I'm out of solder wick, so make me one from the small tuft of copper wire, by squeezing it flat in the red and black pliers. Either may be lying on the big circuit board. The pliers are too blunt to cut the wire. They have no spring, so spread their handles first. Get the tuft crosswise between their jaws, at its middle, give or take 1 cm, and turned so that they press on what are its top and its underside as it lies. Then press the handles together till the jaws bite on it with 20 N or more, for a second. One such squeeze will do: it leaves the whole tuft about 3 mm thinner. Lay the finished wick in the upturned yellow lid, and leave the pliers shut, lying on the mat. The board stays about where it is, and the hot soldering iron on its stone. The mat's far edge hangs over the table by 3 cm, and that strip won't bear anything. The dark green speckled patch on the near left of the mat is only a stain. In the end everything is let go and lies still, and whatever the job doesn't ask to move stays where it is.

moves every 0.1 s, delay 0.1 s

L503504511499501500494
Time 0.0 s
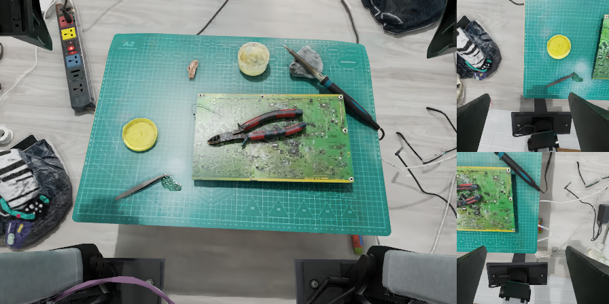C569 R574579314498588547600502502087 L436581317497586551600502501087

L506507522498501499494
L511512536496502499488
L514511544498502499491
L521514551498502499483
L526518555498502499487
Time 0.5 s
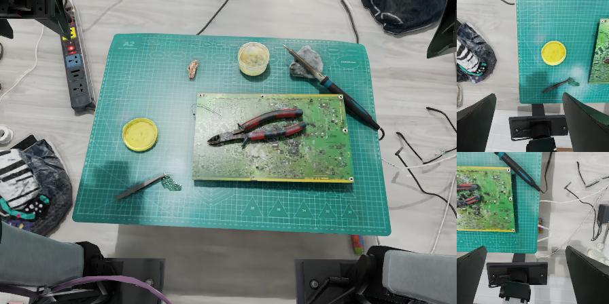C569 R574579314498588547600502502087 L440587328501590544600500497071

L535529561497503500478
L541537563496503500485
L548548560495503501481
L552555557495502501489
L553560547495501502494
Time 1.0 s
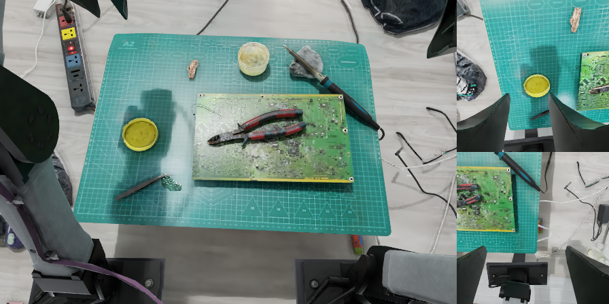C569 R574579314498588547600502502087 L456606353505594534599499489039

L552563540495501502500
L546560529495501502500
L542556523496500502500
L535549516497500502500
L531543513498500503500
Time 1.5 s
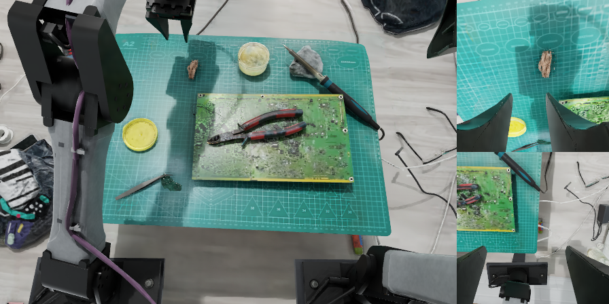C569 R574579314498588547600502502087 L477635365504598521599500484037

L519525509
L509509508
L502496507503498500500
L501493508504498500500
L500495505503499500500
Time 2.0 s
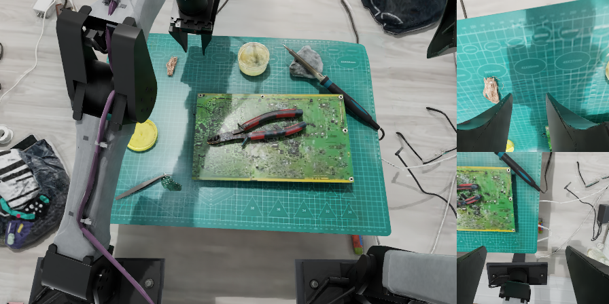C569 R574579314498588547600502502087 L484645366502598518598501482037

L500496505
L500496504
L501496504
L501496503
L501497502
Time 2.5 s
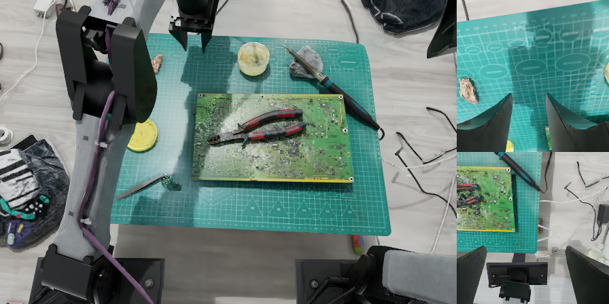C569 R574579314498588547600502502087 L483644367502598520599502483037

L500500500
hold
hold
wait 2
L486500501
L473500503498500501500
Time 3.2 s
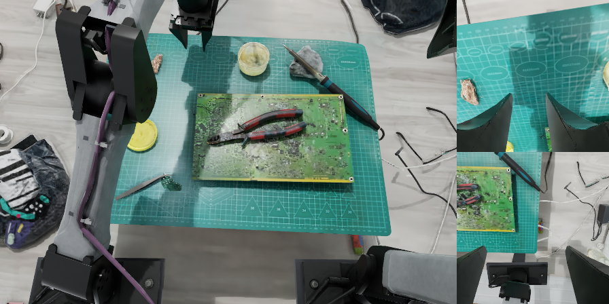C569 R574579314498588547600502502087 L484644368502598521599502483037

L464499503497501501500
L461497504
L468498506500503501500
L476499502499504501500
L487500500499504500500
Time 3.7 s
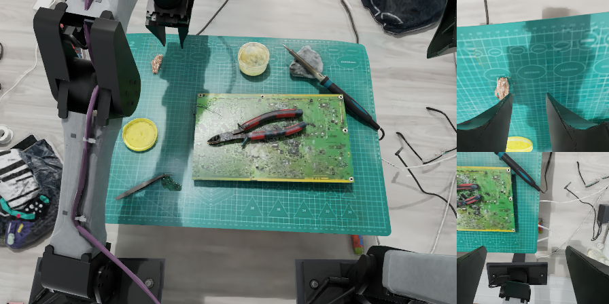C569 R574579314498588547600502502087 L471644369500598519599503486037

L489499500499504500500
L488499499498503500500
L487499499499503500500
L487500501
L488501501
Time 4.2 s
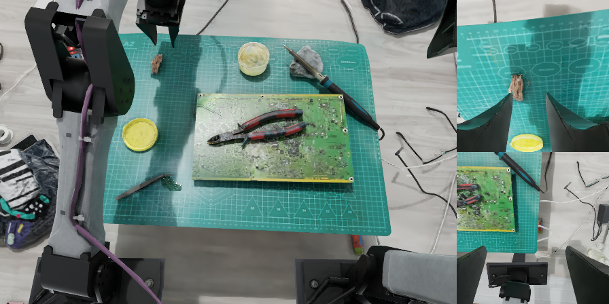C569 R574579314498588547600502502087 L467644370499598519599504484037

L489499498498503499500
L489497499
L492497499
L495498501
L498498500
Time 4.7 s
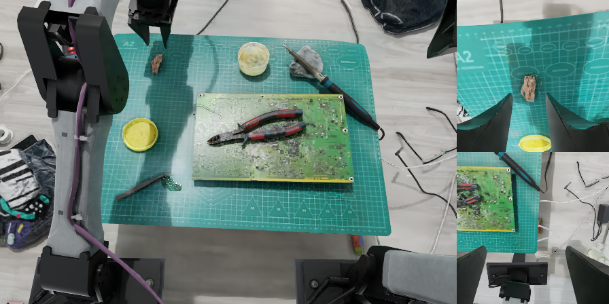C569 R574579314498588547600502502087 L463645370499598518599504484036

L499498500
L499498500
L499498500
L499498500
L500498500
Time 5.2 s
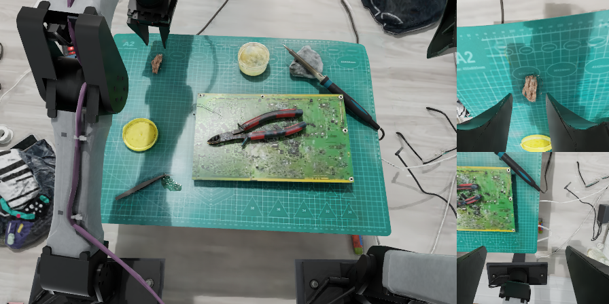C569 R574579314498588547600502502087 L462645370499598518598504482036

L501498500
L501498500
L501498501
hold
hold
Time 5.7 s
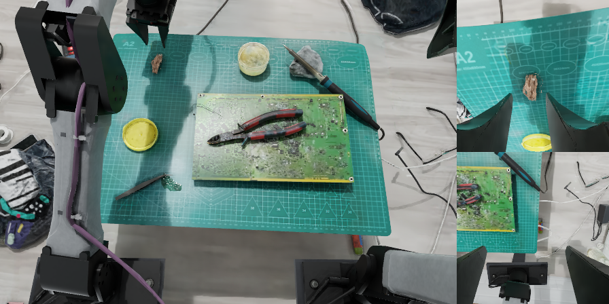C569 R574579314498588547600502502087 L462644370500598518598503482036

hold
hold
L500510497497502501500
L501517495495503501500
L501519495495504501500
L501523495494503501500
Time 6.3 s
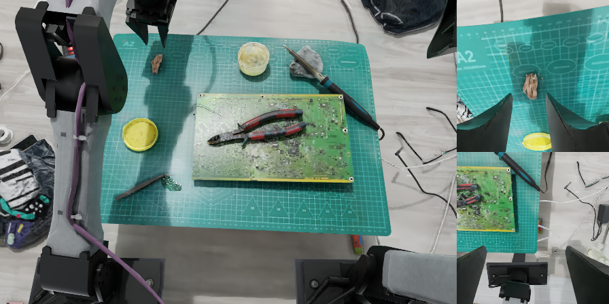C569 R574579314498588547600502502087 L462644369500599517598503480036

L501524495494502501500
L501524495494501501500
L502521495495501501500
L502518496496501501500
L502517496496501501500
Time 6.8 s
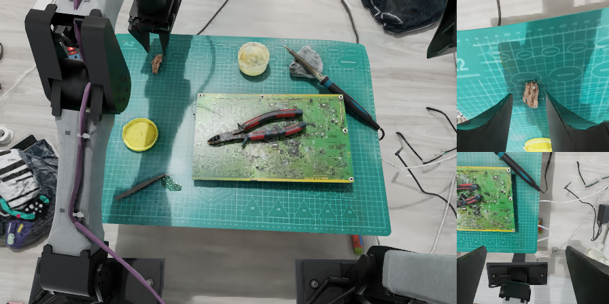C569 R574579314498588547600502502087 L462649368500599512598503479036

L502520495495501501500
L502521495495501501500
L501517496496501501500
L502512497497501501500
L502510497
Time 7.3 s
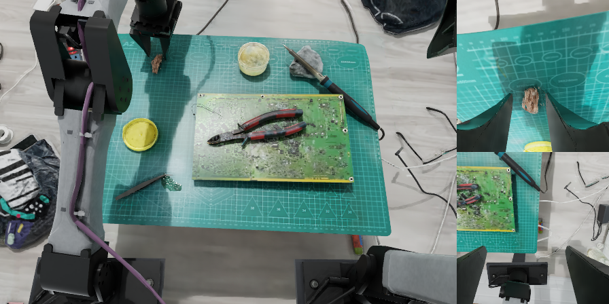C569 R574579314498588547600502502087 L462652368499599510598503478036

L502510498
L502510497
L501509498
L500506498
L499504499
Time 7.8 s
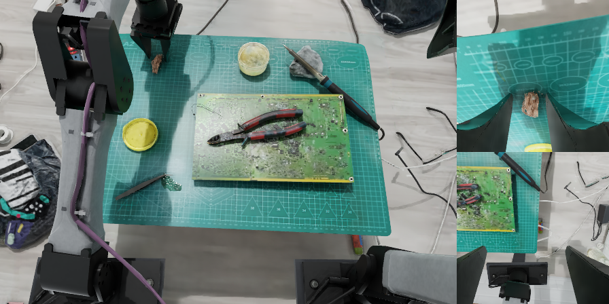C569 R574579313498588547600502502087 L462654368499600509598503478036

L499504498
L499504498
L499504498
L499504498
L500504498
L500504498
L500504498
L500504498
L500504498
L500502499
L500500500
L500500501500500500464
L500500502501500500463
L499500501501500500484
L498500501501500501490
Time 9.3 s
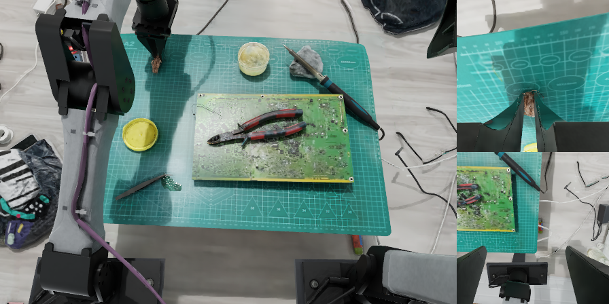C569 R574579313498588547600502502087 L462654367500600508598502478011

L498500501500500501490
L498500501500500501490
R493507506500492500500 L499485504505500500490
R485514513499484499500 L500471507509500500490
R475521519499473499494 L502468505510502499490
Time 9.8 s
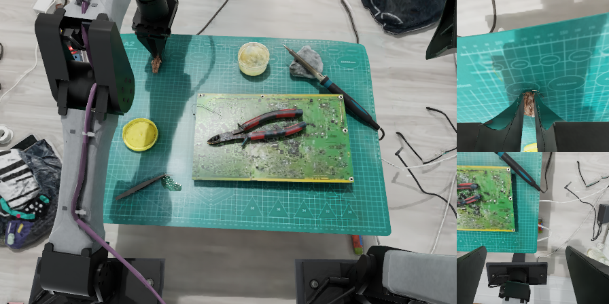C569 R574580314497588547600501504087 L462654367500600508598502478011

R468525522500466499494 L503466506512503498490
R458532524501458499492 L506464505514506498490
R451537523502451500495 L509462504515507497490
R440543520504444500492 L512460502516509496490
R434547517506440501495 L514458502517510495490
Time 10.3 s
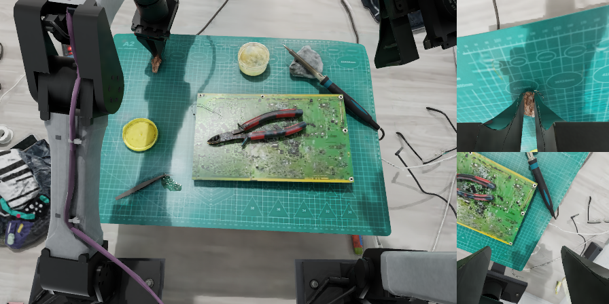C569 R560593325477588541587500549076 L463653368502598518596503473011

R427550508507437502493 L516456501519512493490
R425552502508436504500 L518454501520513492490
R428551493508440506500 L521452499521515490490
R432549488509443508500 L523451499522516489490
R441543483508450508500 L526451497522518487490
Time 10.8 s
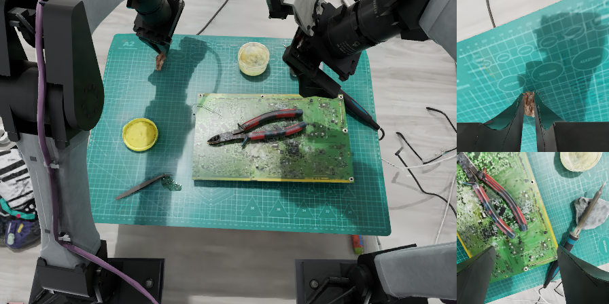C569 R533615329451585518528496596068 L467648367511593536592504460011

R447538481507456509500 L528450495523520486490
R455532480506463509500 L530451494525522483490
R461528480505468509500 L532451493526524480490
R474516486504479507500 L536453490526528476490
R484507492502487506500 L539456488526530473490
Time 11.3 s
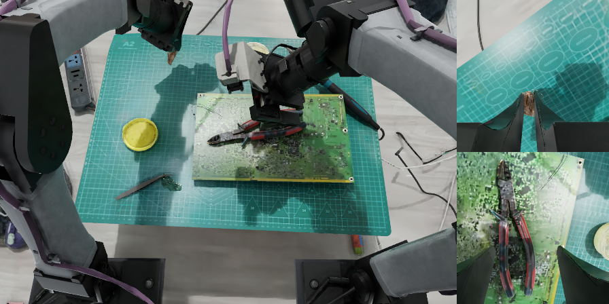C569 R515631323441581496480490598068 L476640366537575555580504440011

R490500497502493505500 L540461485526532470490
R492500498501495504500 L540465482524533467490
R493500498500497503500 L539471479520533467490
R494501498500497503500 L537476477516532468490
R495501498 L533488475509529471490
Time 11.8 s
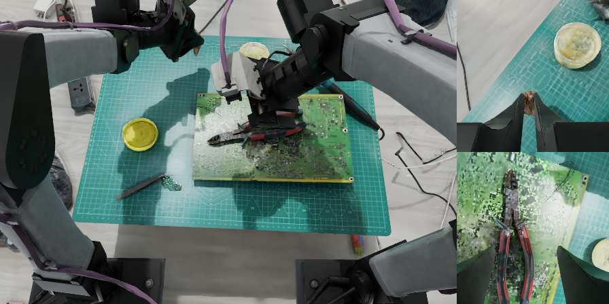C569 R512632322439579494474487596068 L489634365577532555556508417011

R497501498 L528497472501527474490
R498500499 L522496475497524478490
L517493478495521481490
L510492482493515487490
L505491486491510493490
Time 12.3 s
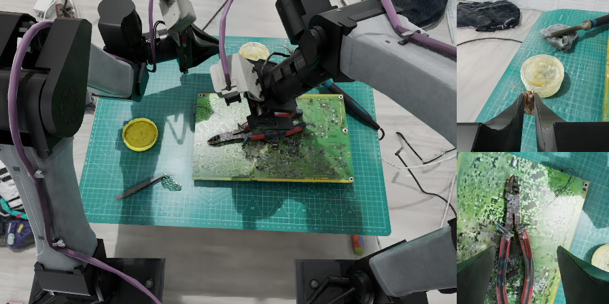C569 R511632322437577492472487595068 L498636360594500533533508406011

L501486493494506496490
L500482498499503497490
L499483500501502498490
L499485501
L499485502
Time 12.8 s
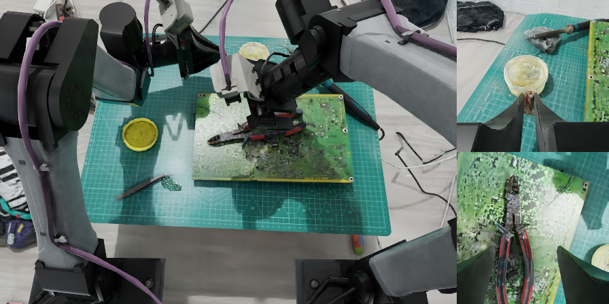C569 R511632322437577492472487595068 L499636357596498528528499404011

L499486503
L500486503503501500490
L500487504504500500490
L500488503504500500490
L500491502503500500490
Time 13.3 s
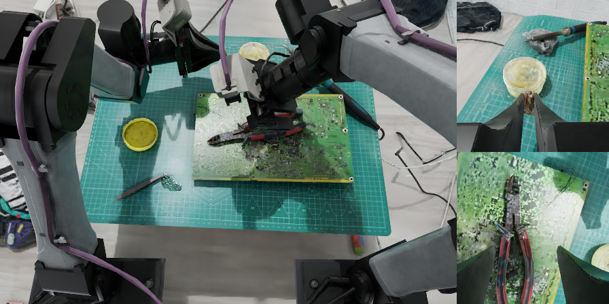C569 R511632322437577492472487595068 L499635357596498527527498404011

L500496502
hold
hold
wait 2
R498510498497501499500
R496518496495501498500
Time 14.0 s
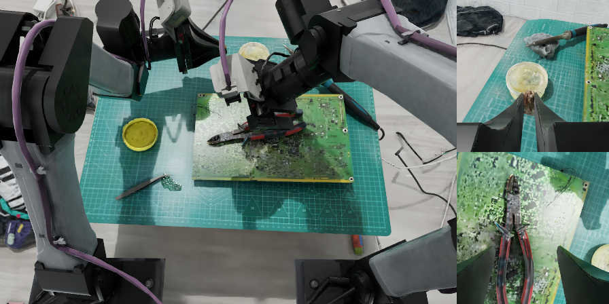C569 R511632322437577492472487595068 L499633357596497527527500404011

R496519494494501497500
R500519492493502497500
R502517494494502497500
R504517494494502497500
R504515495494502497500
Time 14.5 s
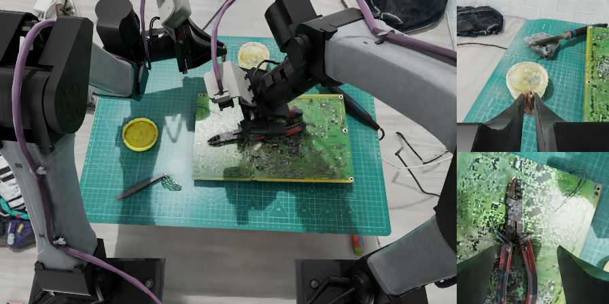C569 R510639321439578488471493596068 L499633357596497527527500404011

R503513495495501497500
R503509496496501498500
R503508497497501498500
R503509496497501498500
R503510496496501497500
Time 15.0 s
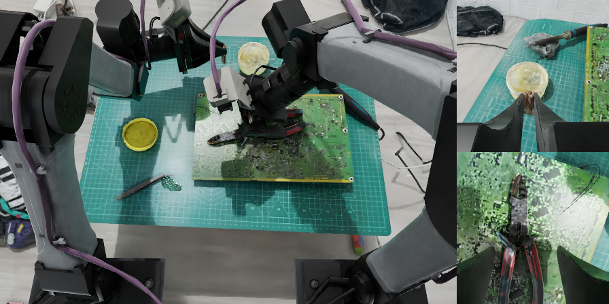C569 R510642320440579484471497596068 L499633357596497527527500404011

R503509496496501498500
R503506497497501498500
R503503497
R502502498
R502502498
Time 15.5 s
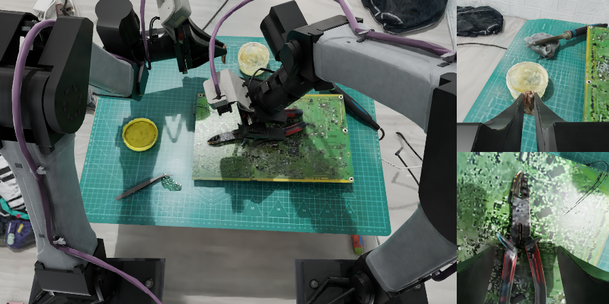C569 R510645320441579483471500596068 L499633357596497527527500404011

R502502498
R502501498
R502501498
R502501498
R501501498
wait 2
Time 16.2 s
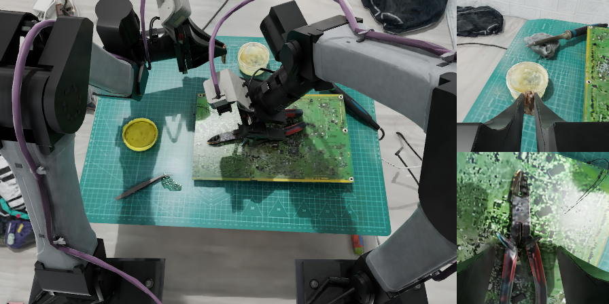C569 R510645320441579483472500596068 L499633357596497527527500404011

hold
R501500499500500500460
R500500500500500500460
R500500500500500500460
R500500500500500500460
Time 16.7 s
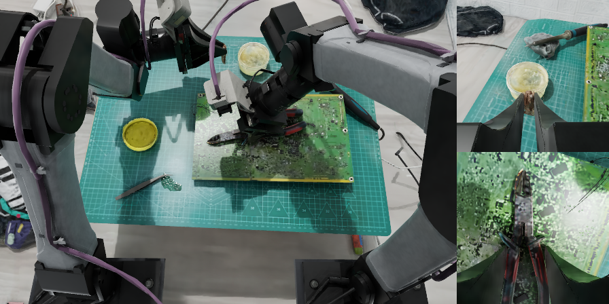C569 R511645319442579482472501596041 L499633357596497527527500404011

R500500500500500500460
R500500500500500500460
R499483504506500503490
R497466508512500505490
R497466511511512505490
R496468514509523505490
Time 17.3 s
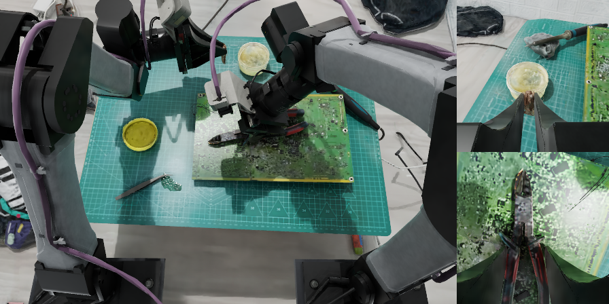C569 R511643319442580485474498596041 L499633357596497527527500404011

R496477513504532505490
R498485509499537504490
R499488510497539504490
R499486512497540505490
R499484514499541506490
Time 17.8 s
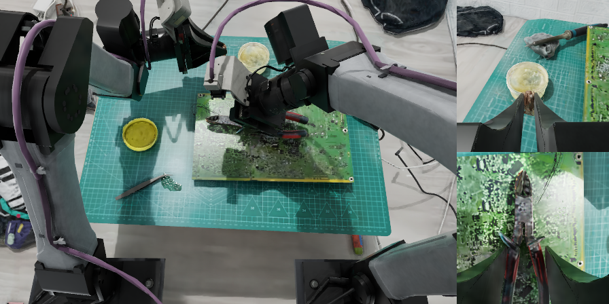C569 R511641323439579510507493600041 L499633357596497527527500404011

R500484515500542506490
R500483516501542506490
R501483518502543506490
R501482520504543506490
R502481521505543506490
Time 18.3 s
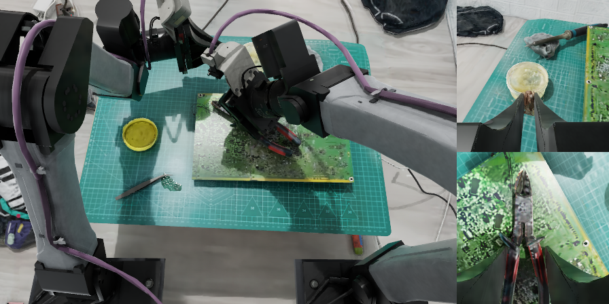C569 R511643324451580536557498582041 L499633357596497527527500404011

R503481522506543506490
R503481523507544506490
R503482524508544506490
R502483526509545506490
R501481526509533505490
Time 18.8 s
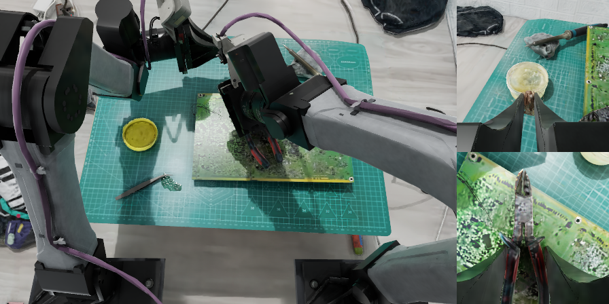C569 R512644324473580554589498546041 L499633357596497527527500404011

R499477525510522505490
R499477521509513504490
R497477519508508503490
R495477518508505503490
R494477517508503503490
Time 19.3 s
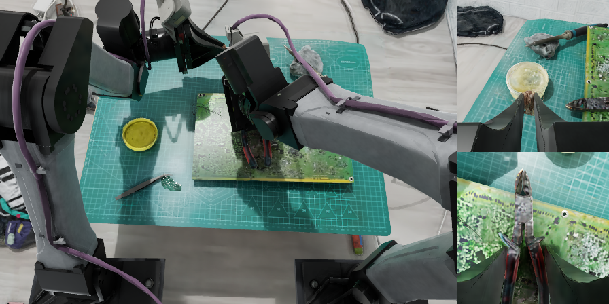C569 R513644326485578561597498526041 L499633357596497527527500404011

R495480515507502503490
R496486510505501502490
R498490506503501501490
R499493503
R499495502
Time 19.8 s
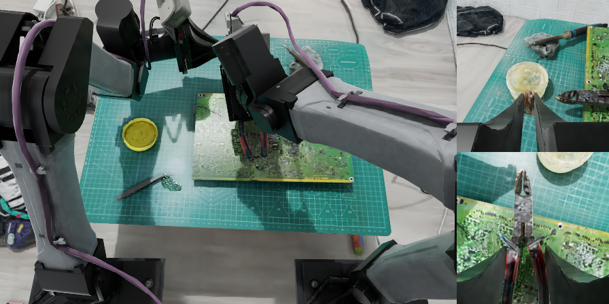C569 R512640330486575565597498523041 L499633357596497527527500404011

R499497500
R499497500
R499497500
R499498500
R499498500
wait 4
R501503499499499500490
R501506498498500499490
R502509498497500498490
R502512498497500498490
R502513498496499497490
R502516497496499497490
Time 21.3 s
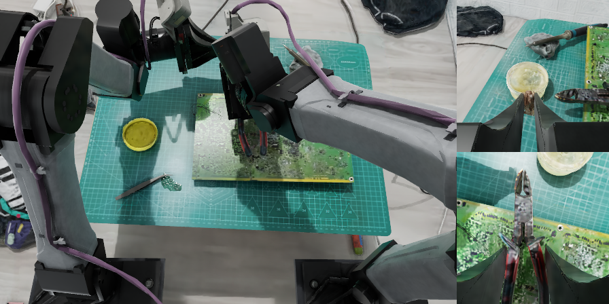C569 R512640330486574565597498523041 L499633357596497527527500404011

R502519497495499496490
R503519497495499496490
R503518497495499496490
R502516497496499497490
R502515497496499497490
R503515497496500497490
R503515497496500497490
R502513497497499498490
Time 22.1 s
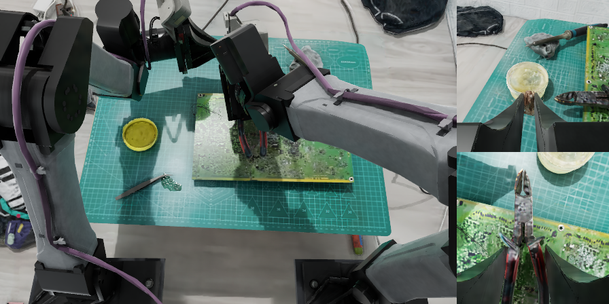C569 R512642330487576564597497523041 L499633357596497527527500404011

R502508498
R501504498
R501504498
R501504498
R501504498
R502503498
R502503499
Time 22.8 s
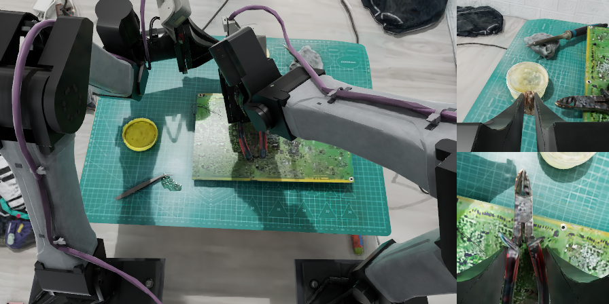C569 R512643330487577563597497524041 L499633357596497527527500404011

R502503498
R502503498
R503503498
R502502498
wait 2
R500500500500501500526
R500500500500501500526
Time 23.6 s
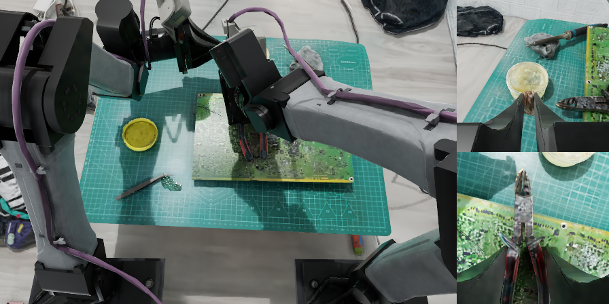C569 R512644329487577562597497524042 L499633357596497527527500404011

R501500500500501500522
hold
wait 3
R499482502504500503500
R497464504508500506500
R499465496508500506500
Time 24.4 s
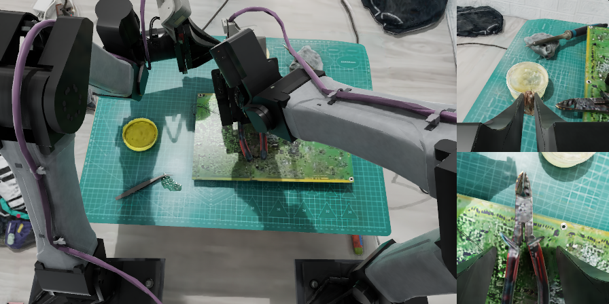C569 R512643329487576563597497524066 L499633357596497527527500404011

R501475488506500504500
R505492481
R504502478
R504501481
R503499487
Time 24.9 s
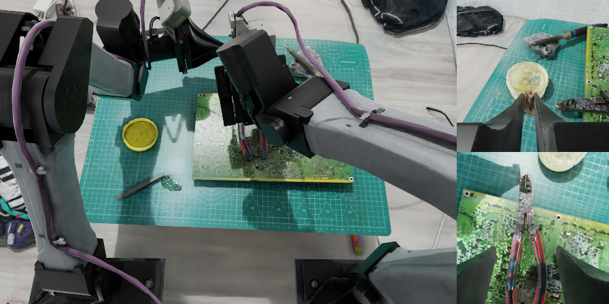C569 R513636326483572568597499524066 L499633357596497527527500404011

R502498489
R502499488
R502499486499500501500
R503499486
R503499487
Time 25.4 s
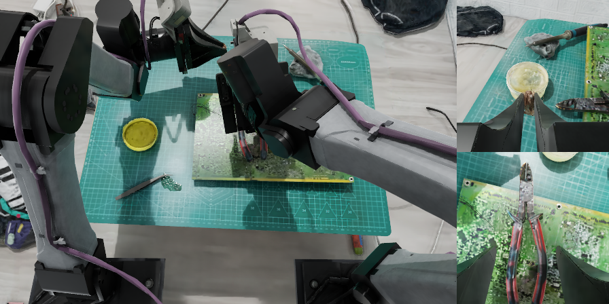C569 R513635322483571568597500524066 L499633357596497527527500404011

R502500490
R501500492500500501460
R501501494499500500460
R500500495500500500460
R500499496500500500473
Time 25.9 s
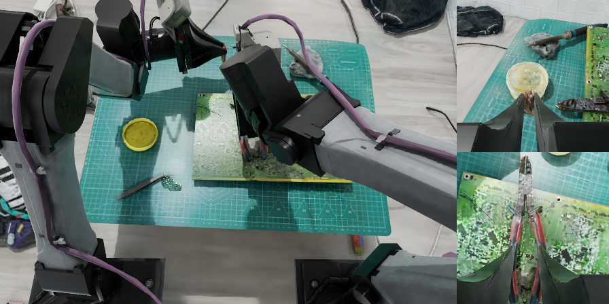C569 R514635321483572568597500524022 L499633357596497527527500404011

R500499495500500501483
R501499496
R501500497
hold
hold
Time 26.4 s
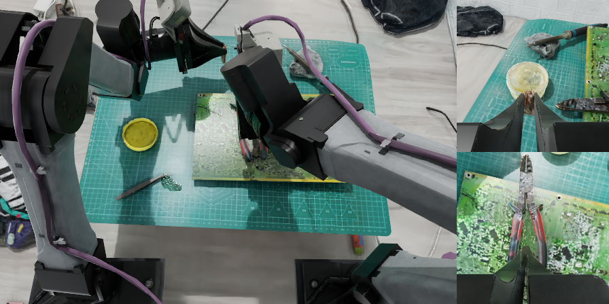C569 R514635320482571568597501524000 L499633357596497527527500404011

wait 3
R499507500498500498500
R499512500497500497500
R499516501496500496500
R500517502495500496500
R500515502496500496500
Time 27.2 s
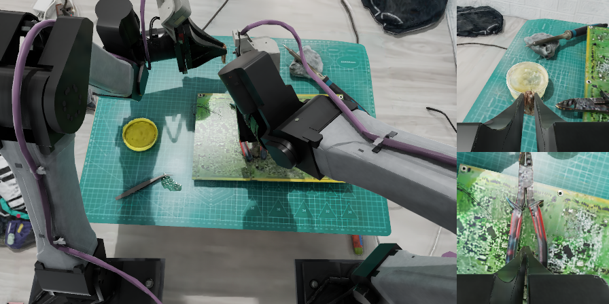C569 R514638319484573566597499524000 L499633357596497527527500404011

R499511503497500497500
R498510504498500498500
R498510504498500498500
R499510503497500498500
R498508504
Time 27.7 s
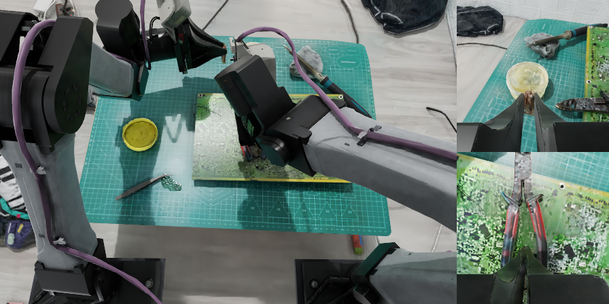C569 R515642318487576563597497524000 L499633357596497527527500404011

R498505504
R497503504
R497502505
R497502505
R497502505
R497500505
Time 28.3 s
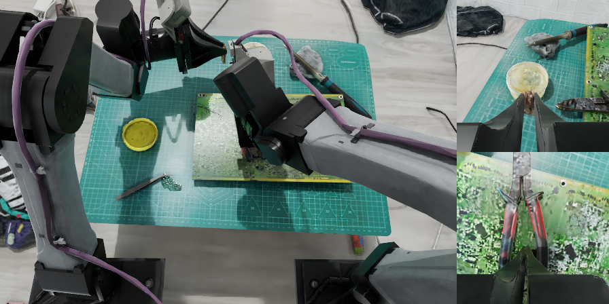C569 R515644318488578562597496524000 L499633357596497527527500404011

R496497505
R496496504
R498498502
hold
hold
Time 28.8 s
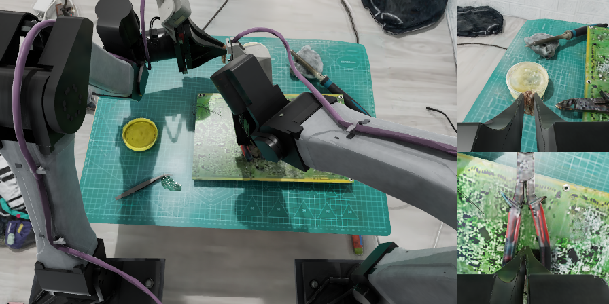C569 R514643319487578562597496525000 L499633357596497527527500404011

hold
R500500500500500499540
R500500500501500499540
R500500500501500500540
R500500500500500500525
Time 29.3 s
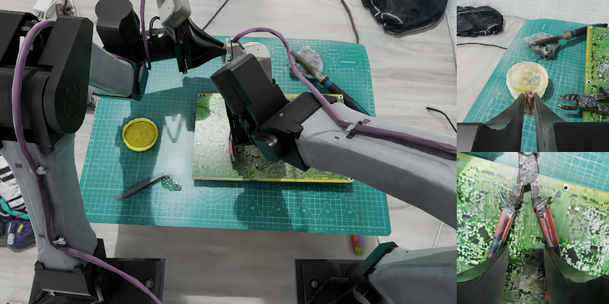C569 R514643319487578562597496525042 L499633357596497527527500404011

R501501500500501500518
R501501500500501500507
hold
hold
hold
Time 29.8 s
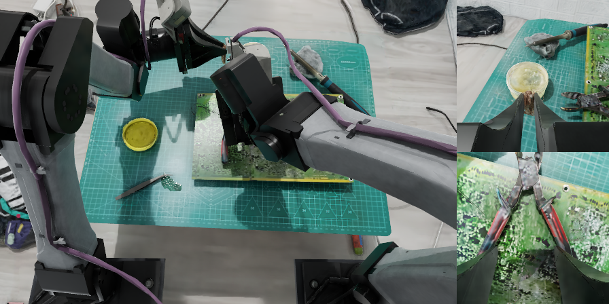C569 R514643319487577562597496525062 L499633357596497527527500404011

R499482502505500504487
R497462504510500508487
R494461511512500509492
R493469516511499507500
R495486513506499502500
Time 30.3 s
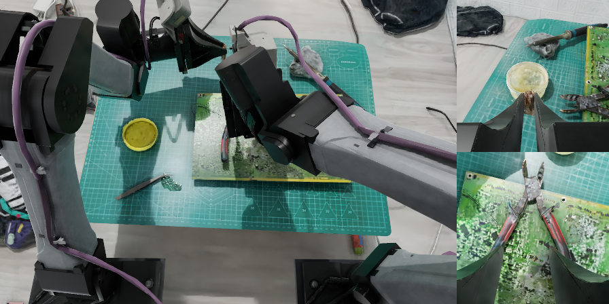C569 R512636321482571568597502524050 L499633357596497527527500404011

R497493513505498500500
R497495515505498499500
R499497514504498499500
R500497510503499498500
R500497510503499499500
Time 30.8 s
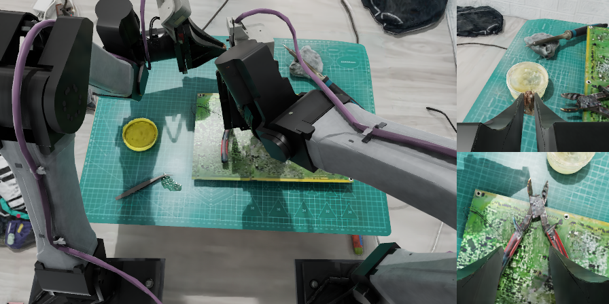C569 R510635325480567571597502526050 L499633357596497527527500404011

R499496511503498499500
R499497512503498499500
R498497512503498499500
R498496509503498499537
R499495506502498499537
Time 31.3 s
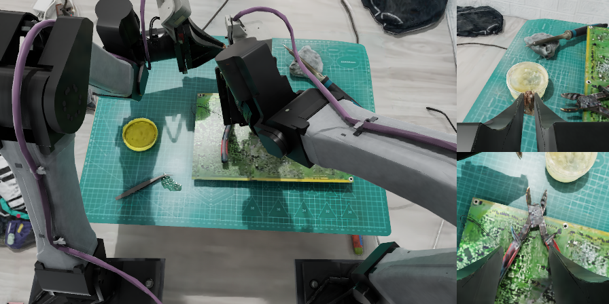C569 R510636328480566573597501526058 L499633357596497527527500404011

R499494505502498499520
R499494504
R499494504
R499494504
R499495504
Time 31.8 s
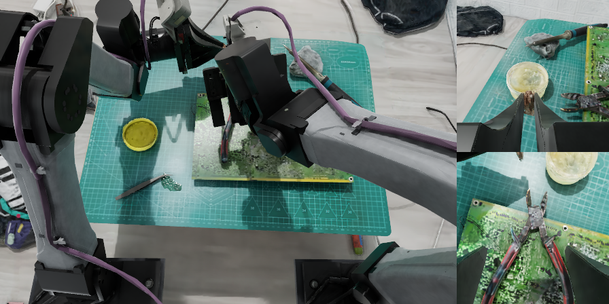C569 R510636329480565573596500527086 L499633357596497527527500404011

R499496503
R500498501
hold
hold
hold
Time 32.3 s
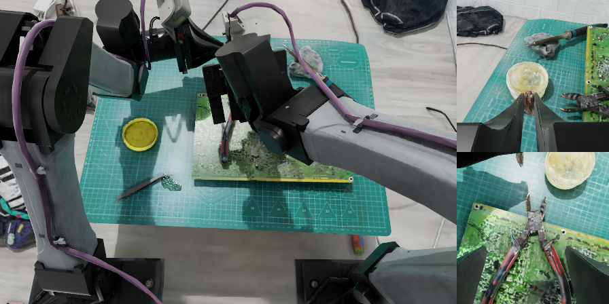C569 R510635330479564574596499528086 L499633357596497527527500404011

R503506499498505500500 L506506495500502500490
R506511499497509499500 L511510492501504500490
R507512499497510499500 L511512492500505500490
R507513498497509498500 L512516489498506500490
R505512498498507498500 L513515488499506500490
R504512498498505498500 L513513488499506500490
R504511498498504498500 L512512489499506500490
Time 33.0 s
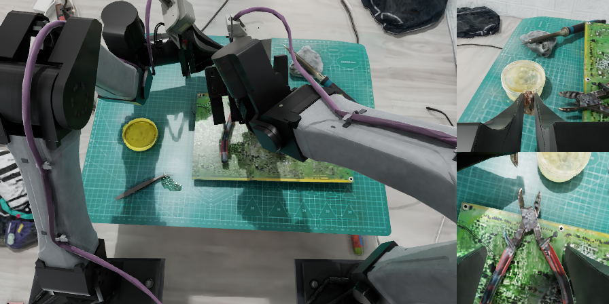C569 R511638330485567573598499522086 L501635356597497524524501403011

R504510498498503498500 L511512489499505500490
R503508498498503498500 L509510491499505500490
R503509498498503498500 L510509491498504500490
R503509498498503498500 L510509491498503500490
R503509497498503498500 L510508491499503500490
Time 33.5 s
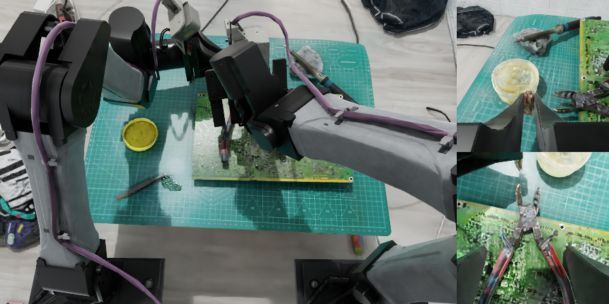C569 R511641329487569571598497521086 L504638355598497521521501402011

R503506498499503498500 L508508492
R503505498499503498500 L506508493
R503504498499503498500 L505508494
R503503498 L505508494
R503503498 L504508494
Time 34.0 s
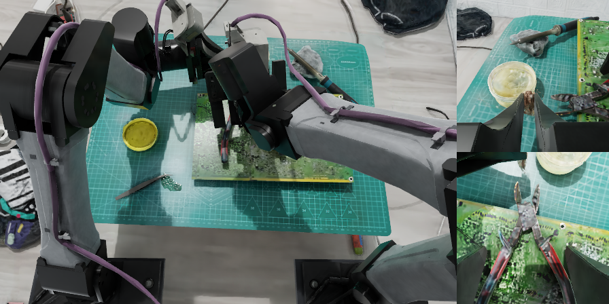C569 R512642329488570571598497521086 L505638354598497520520502402011

R503503498 L504508494
R502502499 L503506495
L502505496
L501503496
L500503497
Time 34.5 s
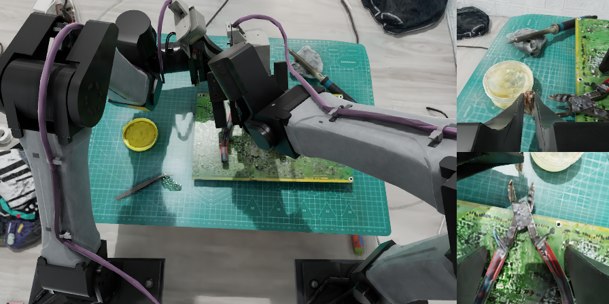C569 R513643329490570571598495518086 L506639353598497519519501402011

L500502498
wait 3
L502499498
L504498496
L505498493
L504496492
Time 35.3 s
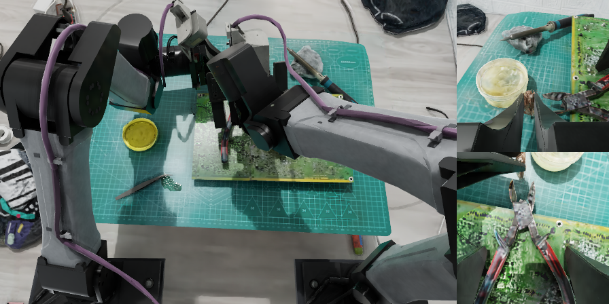C569 R512643329490570571598495518086 L507641351598497518518499402011

L502494493
L501491495
L501491496
L502491494
L502491493
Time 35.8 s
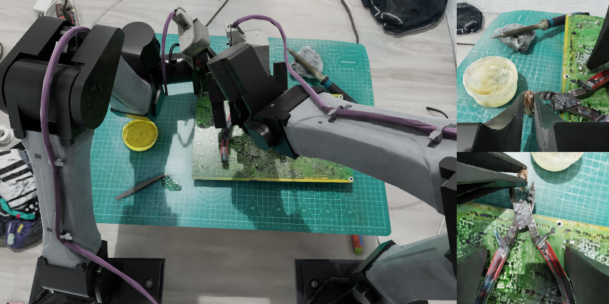C569 R512643329490570571598495518086 L507642348598497518518499402011

L502491493
L502491496
L501491499
L501491500
L501491500
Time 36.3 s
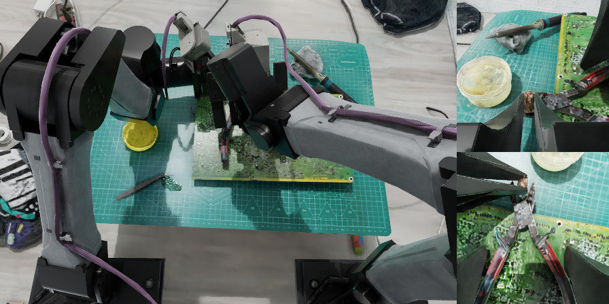C569 R512643329491570571598495518086 L508642346598498518518499402011

L501491500
L500491501
L500491502
L500492502
L500495502
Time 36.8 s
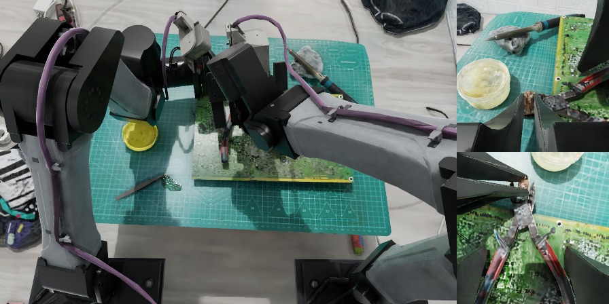C569 R512643329491570571598495518086 L508640346598497518518500402011

L500498501
hold
hold
R500500500500500501460
R500501500500500501460
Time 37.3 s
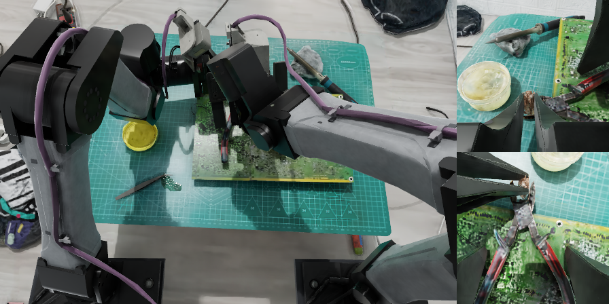C569 R512643329491570571598495518078 L508640346598497518518500402011

R500501499500500500460
R499502498499499501460
R499502498499499501460
R499503498499499501460
R499503498499499501460
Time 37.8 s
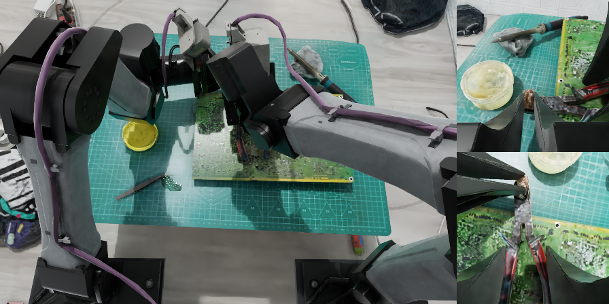C569 R513642329492570571598494517043 L508640347598497520520500402011

R499503498499499501460
R499503498499499501460
R499503498
R499503498
R499503498
R499503498
R499502498
R499503498
R499503498
R500503498
R499503498
R500503498
R500503498
R500503498
R499503498
R499503498
R499503498
R500503498
R500503498
R500503498
R499503498
R499503498
R500503498
R500503498
R499503498
R499503498499499501532
R500503498499499501532
R500503498499499500527
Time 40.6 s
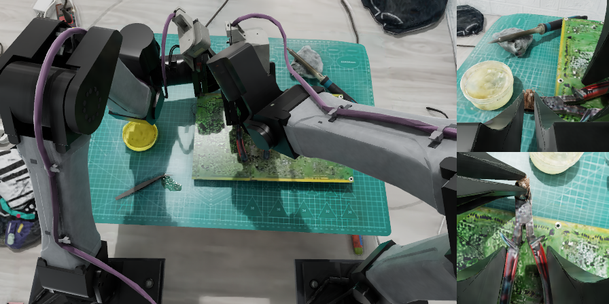C569 R512643329489570571598496519059 L508640346598497518518501402011

R506501499500502497500 L497501505
R507499501501503497500 L496502507499496500490
R507499502501503497500 L496502507499496500490
R507499502502503497500 L496502507499496500490
R505499502502502498500 L496502507500496500490
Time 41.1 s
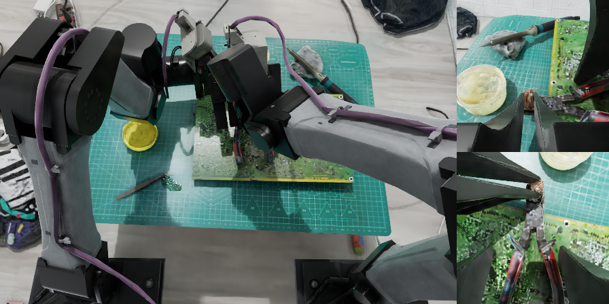C569 R511643328487571570598498520073 L509639345599497516516501401011

R504499501 L497501506500496500490
R502499501 L498501505500497500490
L498500504
L499498504
L499497504
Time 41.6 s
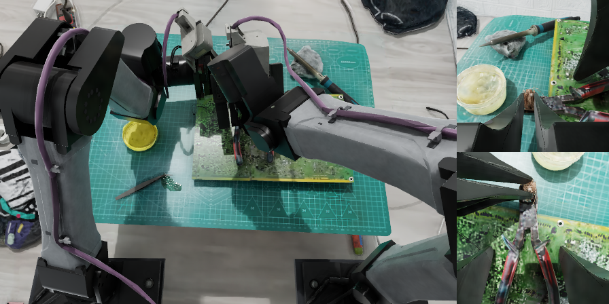C569 R512643329490570571598495518073 L509639345599497516516500401011

L499495504502498500490
L499492505503498500490
L499488506504498500490
L499483507506498499490
L500477508508498499490
L500471510510498498490
L498467513511498498490
L497467515511497498490
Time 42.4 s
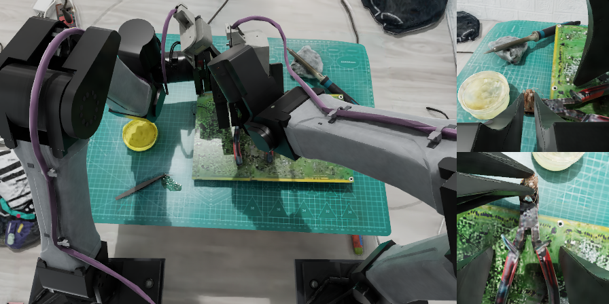C569 R512643329490570571598496518073 L509635346599496516516504401011

L496476512508497499490
L492487510505496499490
L489493510503496500490
L488494511503496500490
L489494510503496500490
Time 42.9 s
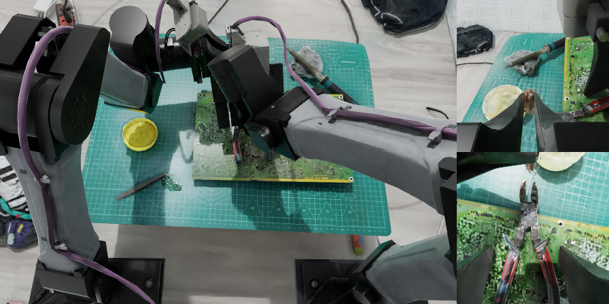C569 R512643329490570571598496518073 L508629349598493518519511402011

L490494509503497500490
L490494509503497500490
L490494509503497500490
L493495507502497500490
L495496505
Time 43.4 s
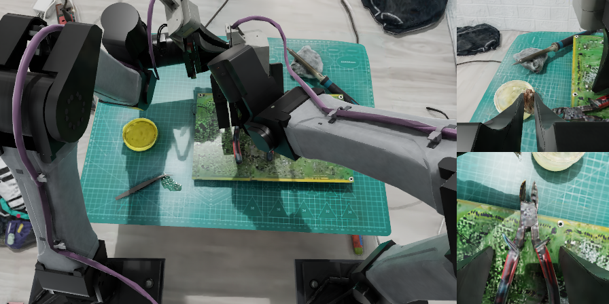C569 R512643329490570571598496518073 L504628352597493521522512403011

L497496504
L497496504
L497496504
L497496504
L497496503
L498496502
L499498501
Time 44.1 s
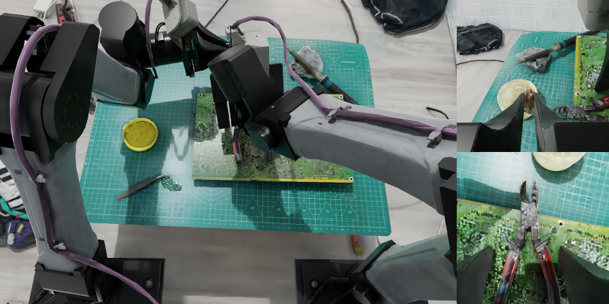C569 R512643329490570571598496519073 L504627352597493522523512403011

hold
hold
hold
R500500500500500500460 L494500501498493505490
R500500500500500500460 L488500502496486509490
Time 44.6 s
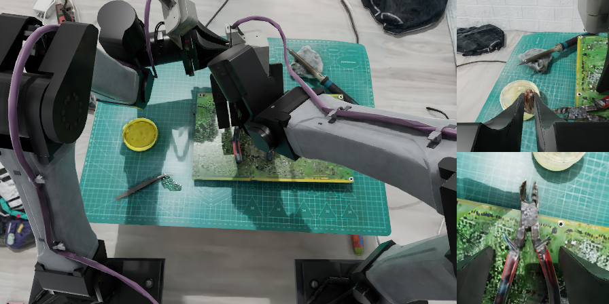C569 R512643329490570571598496519064 L503627353597494524524510404011

R500500500500500500460 L481496501500479514490
R500502499499501500463 L476499500501475517490
R500501499499501500464 L473500502499471519490
R500501499499501500464 L471497505498468519490
L466501501492464520490
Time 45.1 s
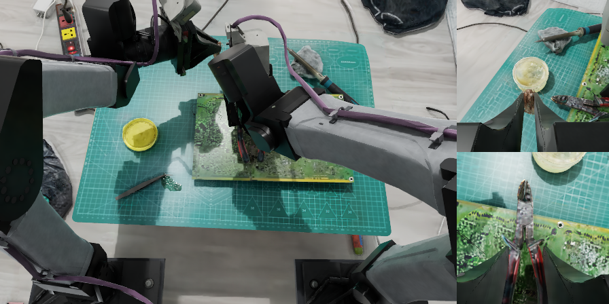C569 R512643329489570571598496519037 L496624352588513546546506411011

L463509493485461520490
L459516488479458519490
L456519487476456517490
L456517489475455513490
L457509493476454510490
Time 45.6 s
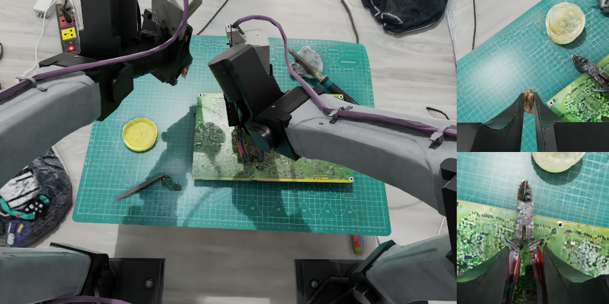C569 R512643329490570571598496518037 L481627345546553571582506443011

R498482502504500503490 L460506493477454506490
R496464504509499507490 L464507492477454502490
R480454518510489509490 L469515490475455498490
R464448534512478509490 L472524489473455495490
R453458543509468506490 L473529487473456492490
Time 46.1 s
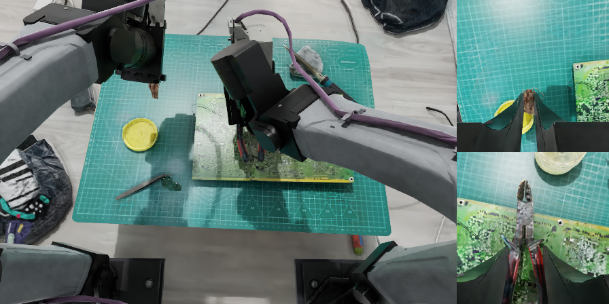C569 R511638329484568571598500522037 L466629337503582557600503491011

R450467547508463503490 L474529486474456489490
R451480542506459499490 L477533480473457486490
R451485537506456498490 L480537474472457483490
R451486536507455499490 L493529482481470486490
R452485537508455500490 L504518493490483490490
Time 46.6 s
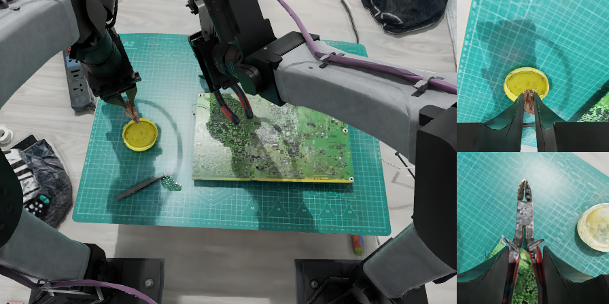C569 R495634345455568558580502560037 L452639328491598519589500545011

R453493536508457501490 L510510499496492493490
R454500535509459502490 L510509499496496495490
R459516528507460502490 L509509499496497496490
R463528523505461501490 L508510499496498497490
R475517517506471503490 L505509499497499498490
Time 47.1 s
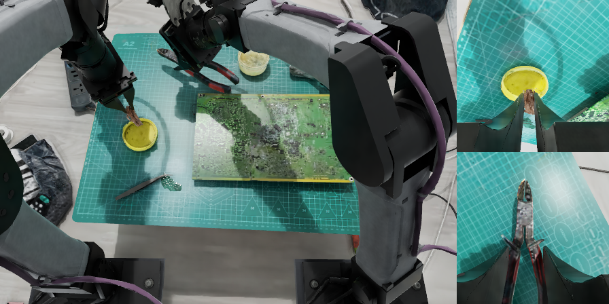C569 R480642357437572529544503590037 L452641327494599515584497554011

R483499514508481505490 L503505499
R488482511509489507490 L502502500
R489479512508492507490
R491482511507494506490
R491483512507495506490
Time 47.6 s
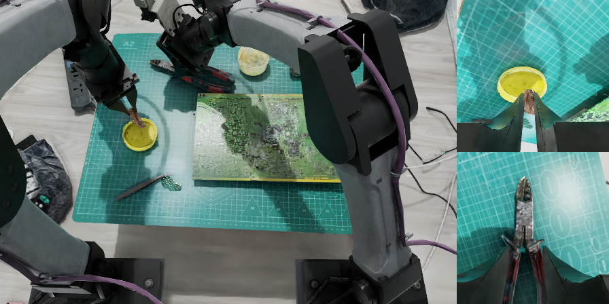C569 R476648358433572517528504596036 L453642327496599513584497555011

R493486511506496505490
R497491507504498503490
R499496503
hold
hold
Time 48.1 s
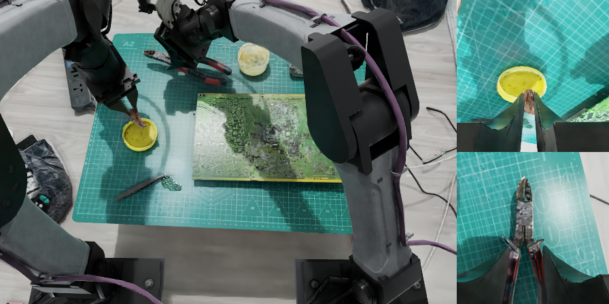C569 R474644361429568518525500597036 L453642327496599513584497555011

hold
R500505500499500499490 L500508496498500500490
R501510499498500499490 L500514493496500500490
R501513499497500498490 L500518490494500500490
R501514498497500498490 L500519487493500500490
R502513498497501498490 L500519487493500500490
R502511497 L500517487493500500490
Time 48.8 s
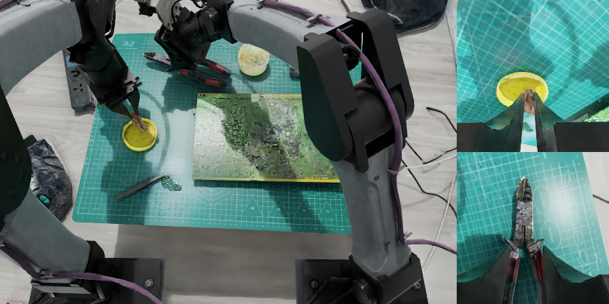C569 R474647361429569517524500597036 L453646327496599509584498555011

R502510497 L500516487493500500490
R502510497 L500513488494500500490
R502513497497501498490 L500513488494500500490
R503515496496501498490 L500513488494500500490
R503515496496501498490 L500512488495500500490
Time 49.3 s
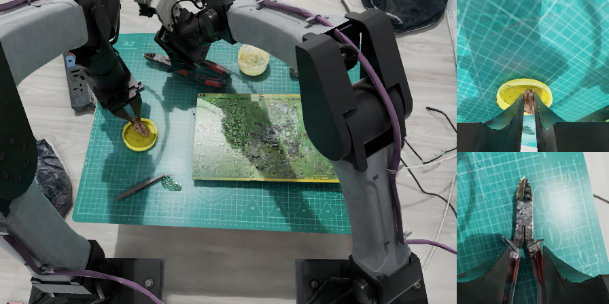C569 R474648361429569517524501597036 L453650326496600504584501555011

R503511496497501498490 L500509489496500500490
R502509497498501498490 L500506490497500500490
R503509497498501498490 L500506490497500500490
R503509496497501498490 L500506490497500500490
R503509497497501498490 L500506490497500500490
R502508497 L500505493
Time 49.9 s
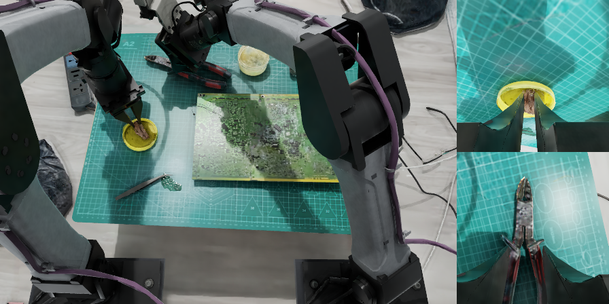C569 R474649361430569517524501597036 L453652324496600502584503555011

R502508497 L500502496
R502507497 L500501498
R502506497
R502506497
R502506497
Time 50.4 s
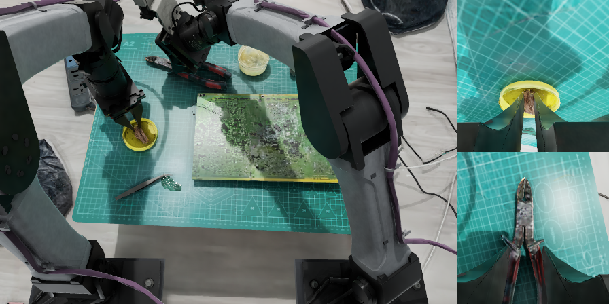C569 R474649361430569516524502597036 L453652323496600500584504554011

R502506498
R502506498
R502505498
R502505498
R502505498
R502505498
R502505498
R502505498
R502505498
R502505498
R502505498
R502505498
R502504498
R501504498500500499531 L500500500500500500514
R501504498500500499531 L500500500500500500512
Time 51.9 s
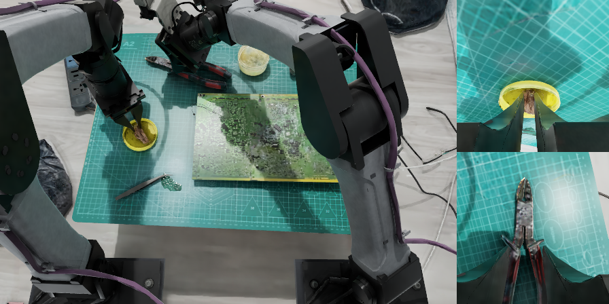C569 R474649361430570517525502597037 L453652323496600500584504554011

R502504499500500499526 L500500500500500500510
R499496503
R499497503
R498497503
R499497502
R498484504504500502500 L500488504505500500500
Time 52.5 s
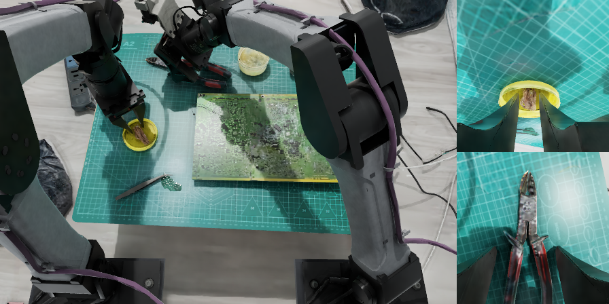C569 R475651360431571515525503597065 L453652323496600500584503554022

R497471505506499504500 L500475508510500500500
R496449506509499506500 L500453512518500500500
R495427507513499508500 L500434516525500499500
R494428507513499508500 L500448512520500499500
R494435507512499508500 L500471506511500500500
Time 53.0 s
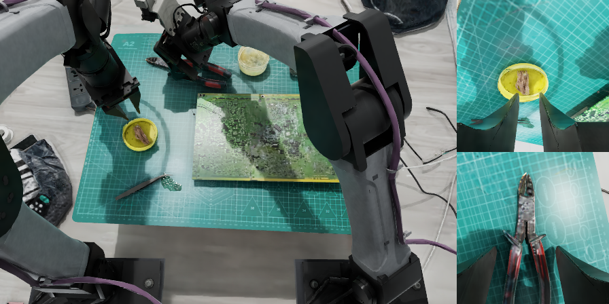C569 R475647360431570518526501597065 L453640326496598518584494554022

R495452505509499506500 L500491502
R496465503506499505500 L500496502
R496467503506498505500 L500495502
R495467503506498505500 L499495502
R495468502506498505500 L499496502
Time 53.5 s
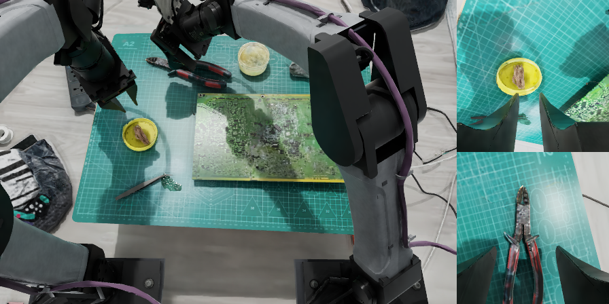C569 R475641361429567521526497597065 L454636327496597523584491554022

R496474502504498504500 L499496502
R496484501503498503500 L499496501
R497494501 L500496501
R498498502 L500496502
R498498502 L500496501
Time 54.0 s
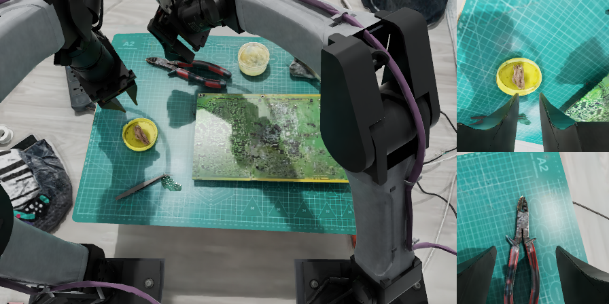C569 R474634361427564523525495597065 L454636327496597523584491554022

R499498502 L500497501
R499499502 L500497501
R499499503 L500498501
R499499502
hold
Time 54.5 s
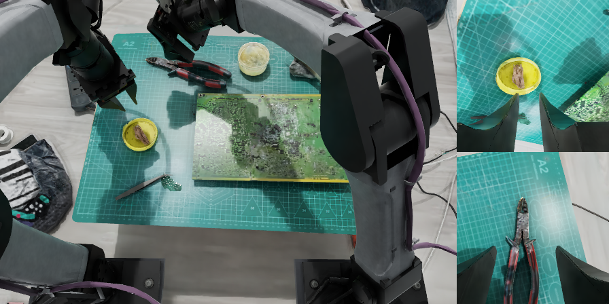C569 R474633362426563523524494597065 L454635327496597524584490554022

R500502500
R500503500
R500503500
R500503500
R500503500
R500503500
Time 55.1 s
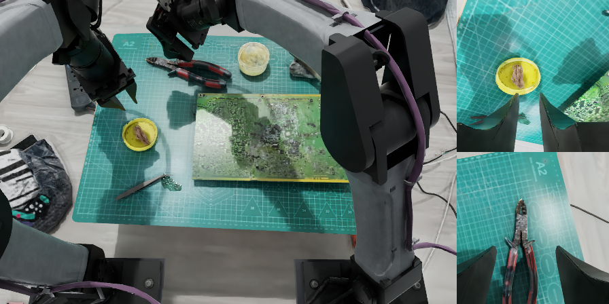C569 R473633362426563523524493597065 L454635327496597524584490554022

R500503500
R500503500
R500502500
R501503500
R500502500
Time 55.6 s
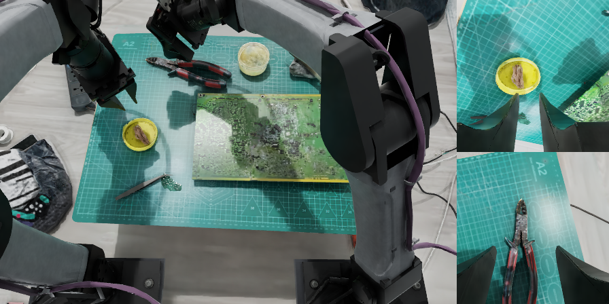C569 R473633362426563523524493597065 L454635327496597524584490554022

R500502500
R500502500
R500502500
R500502500
R501502500
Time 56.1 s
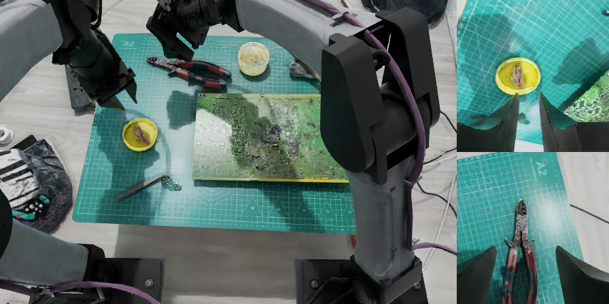C569 R473633362426563523524493597065 L454635327496597524584490554022

R501502500
done
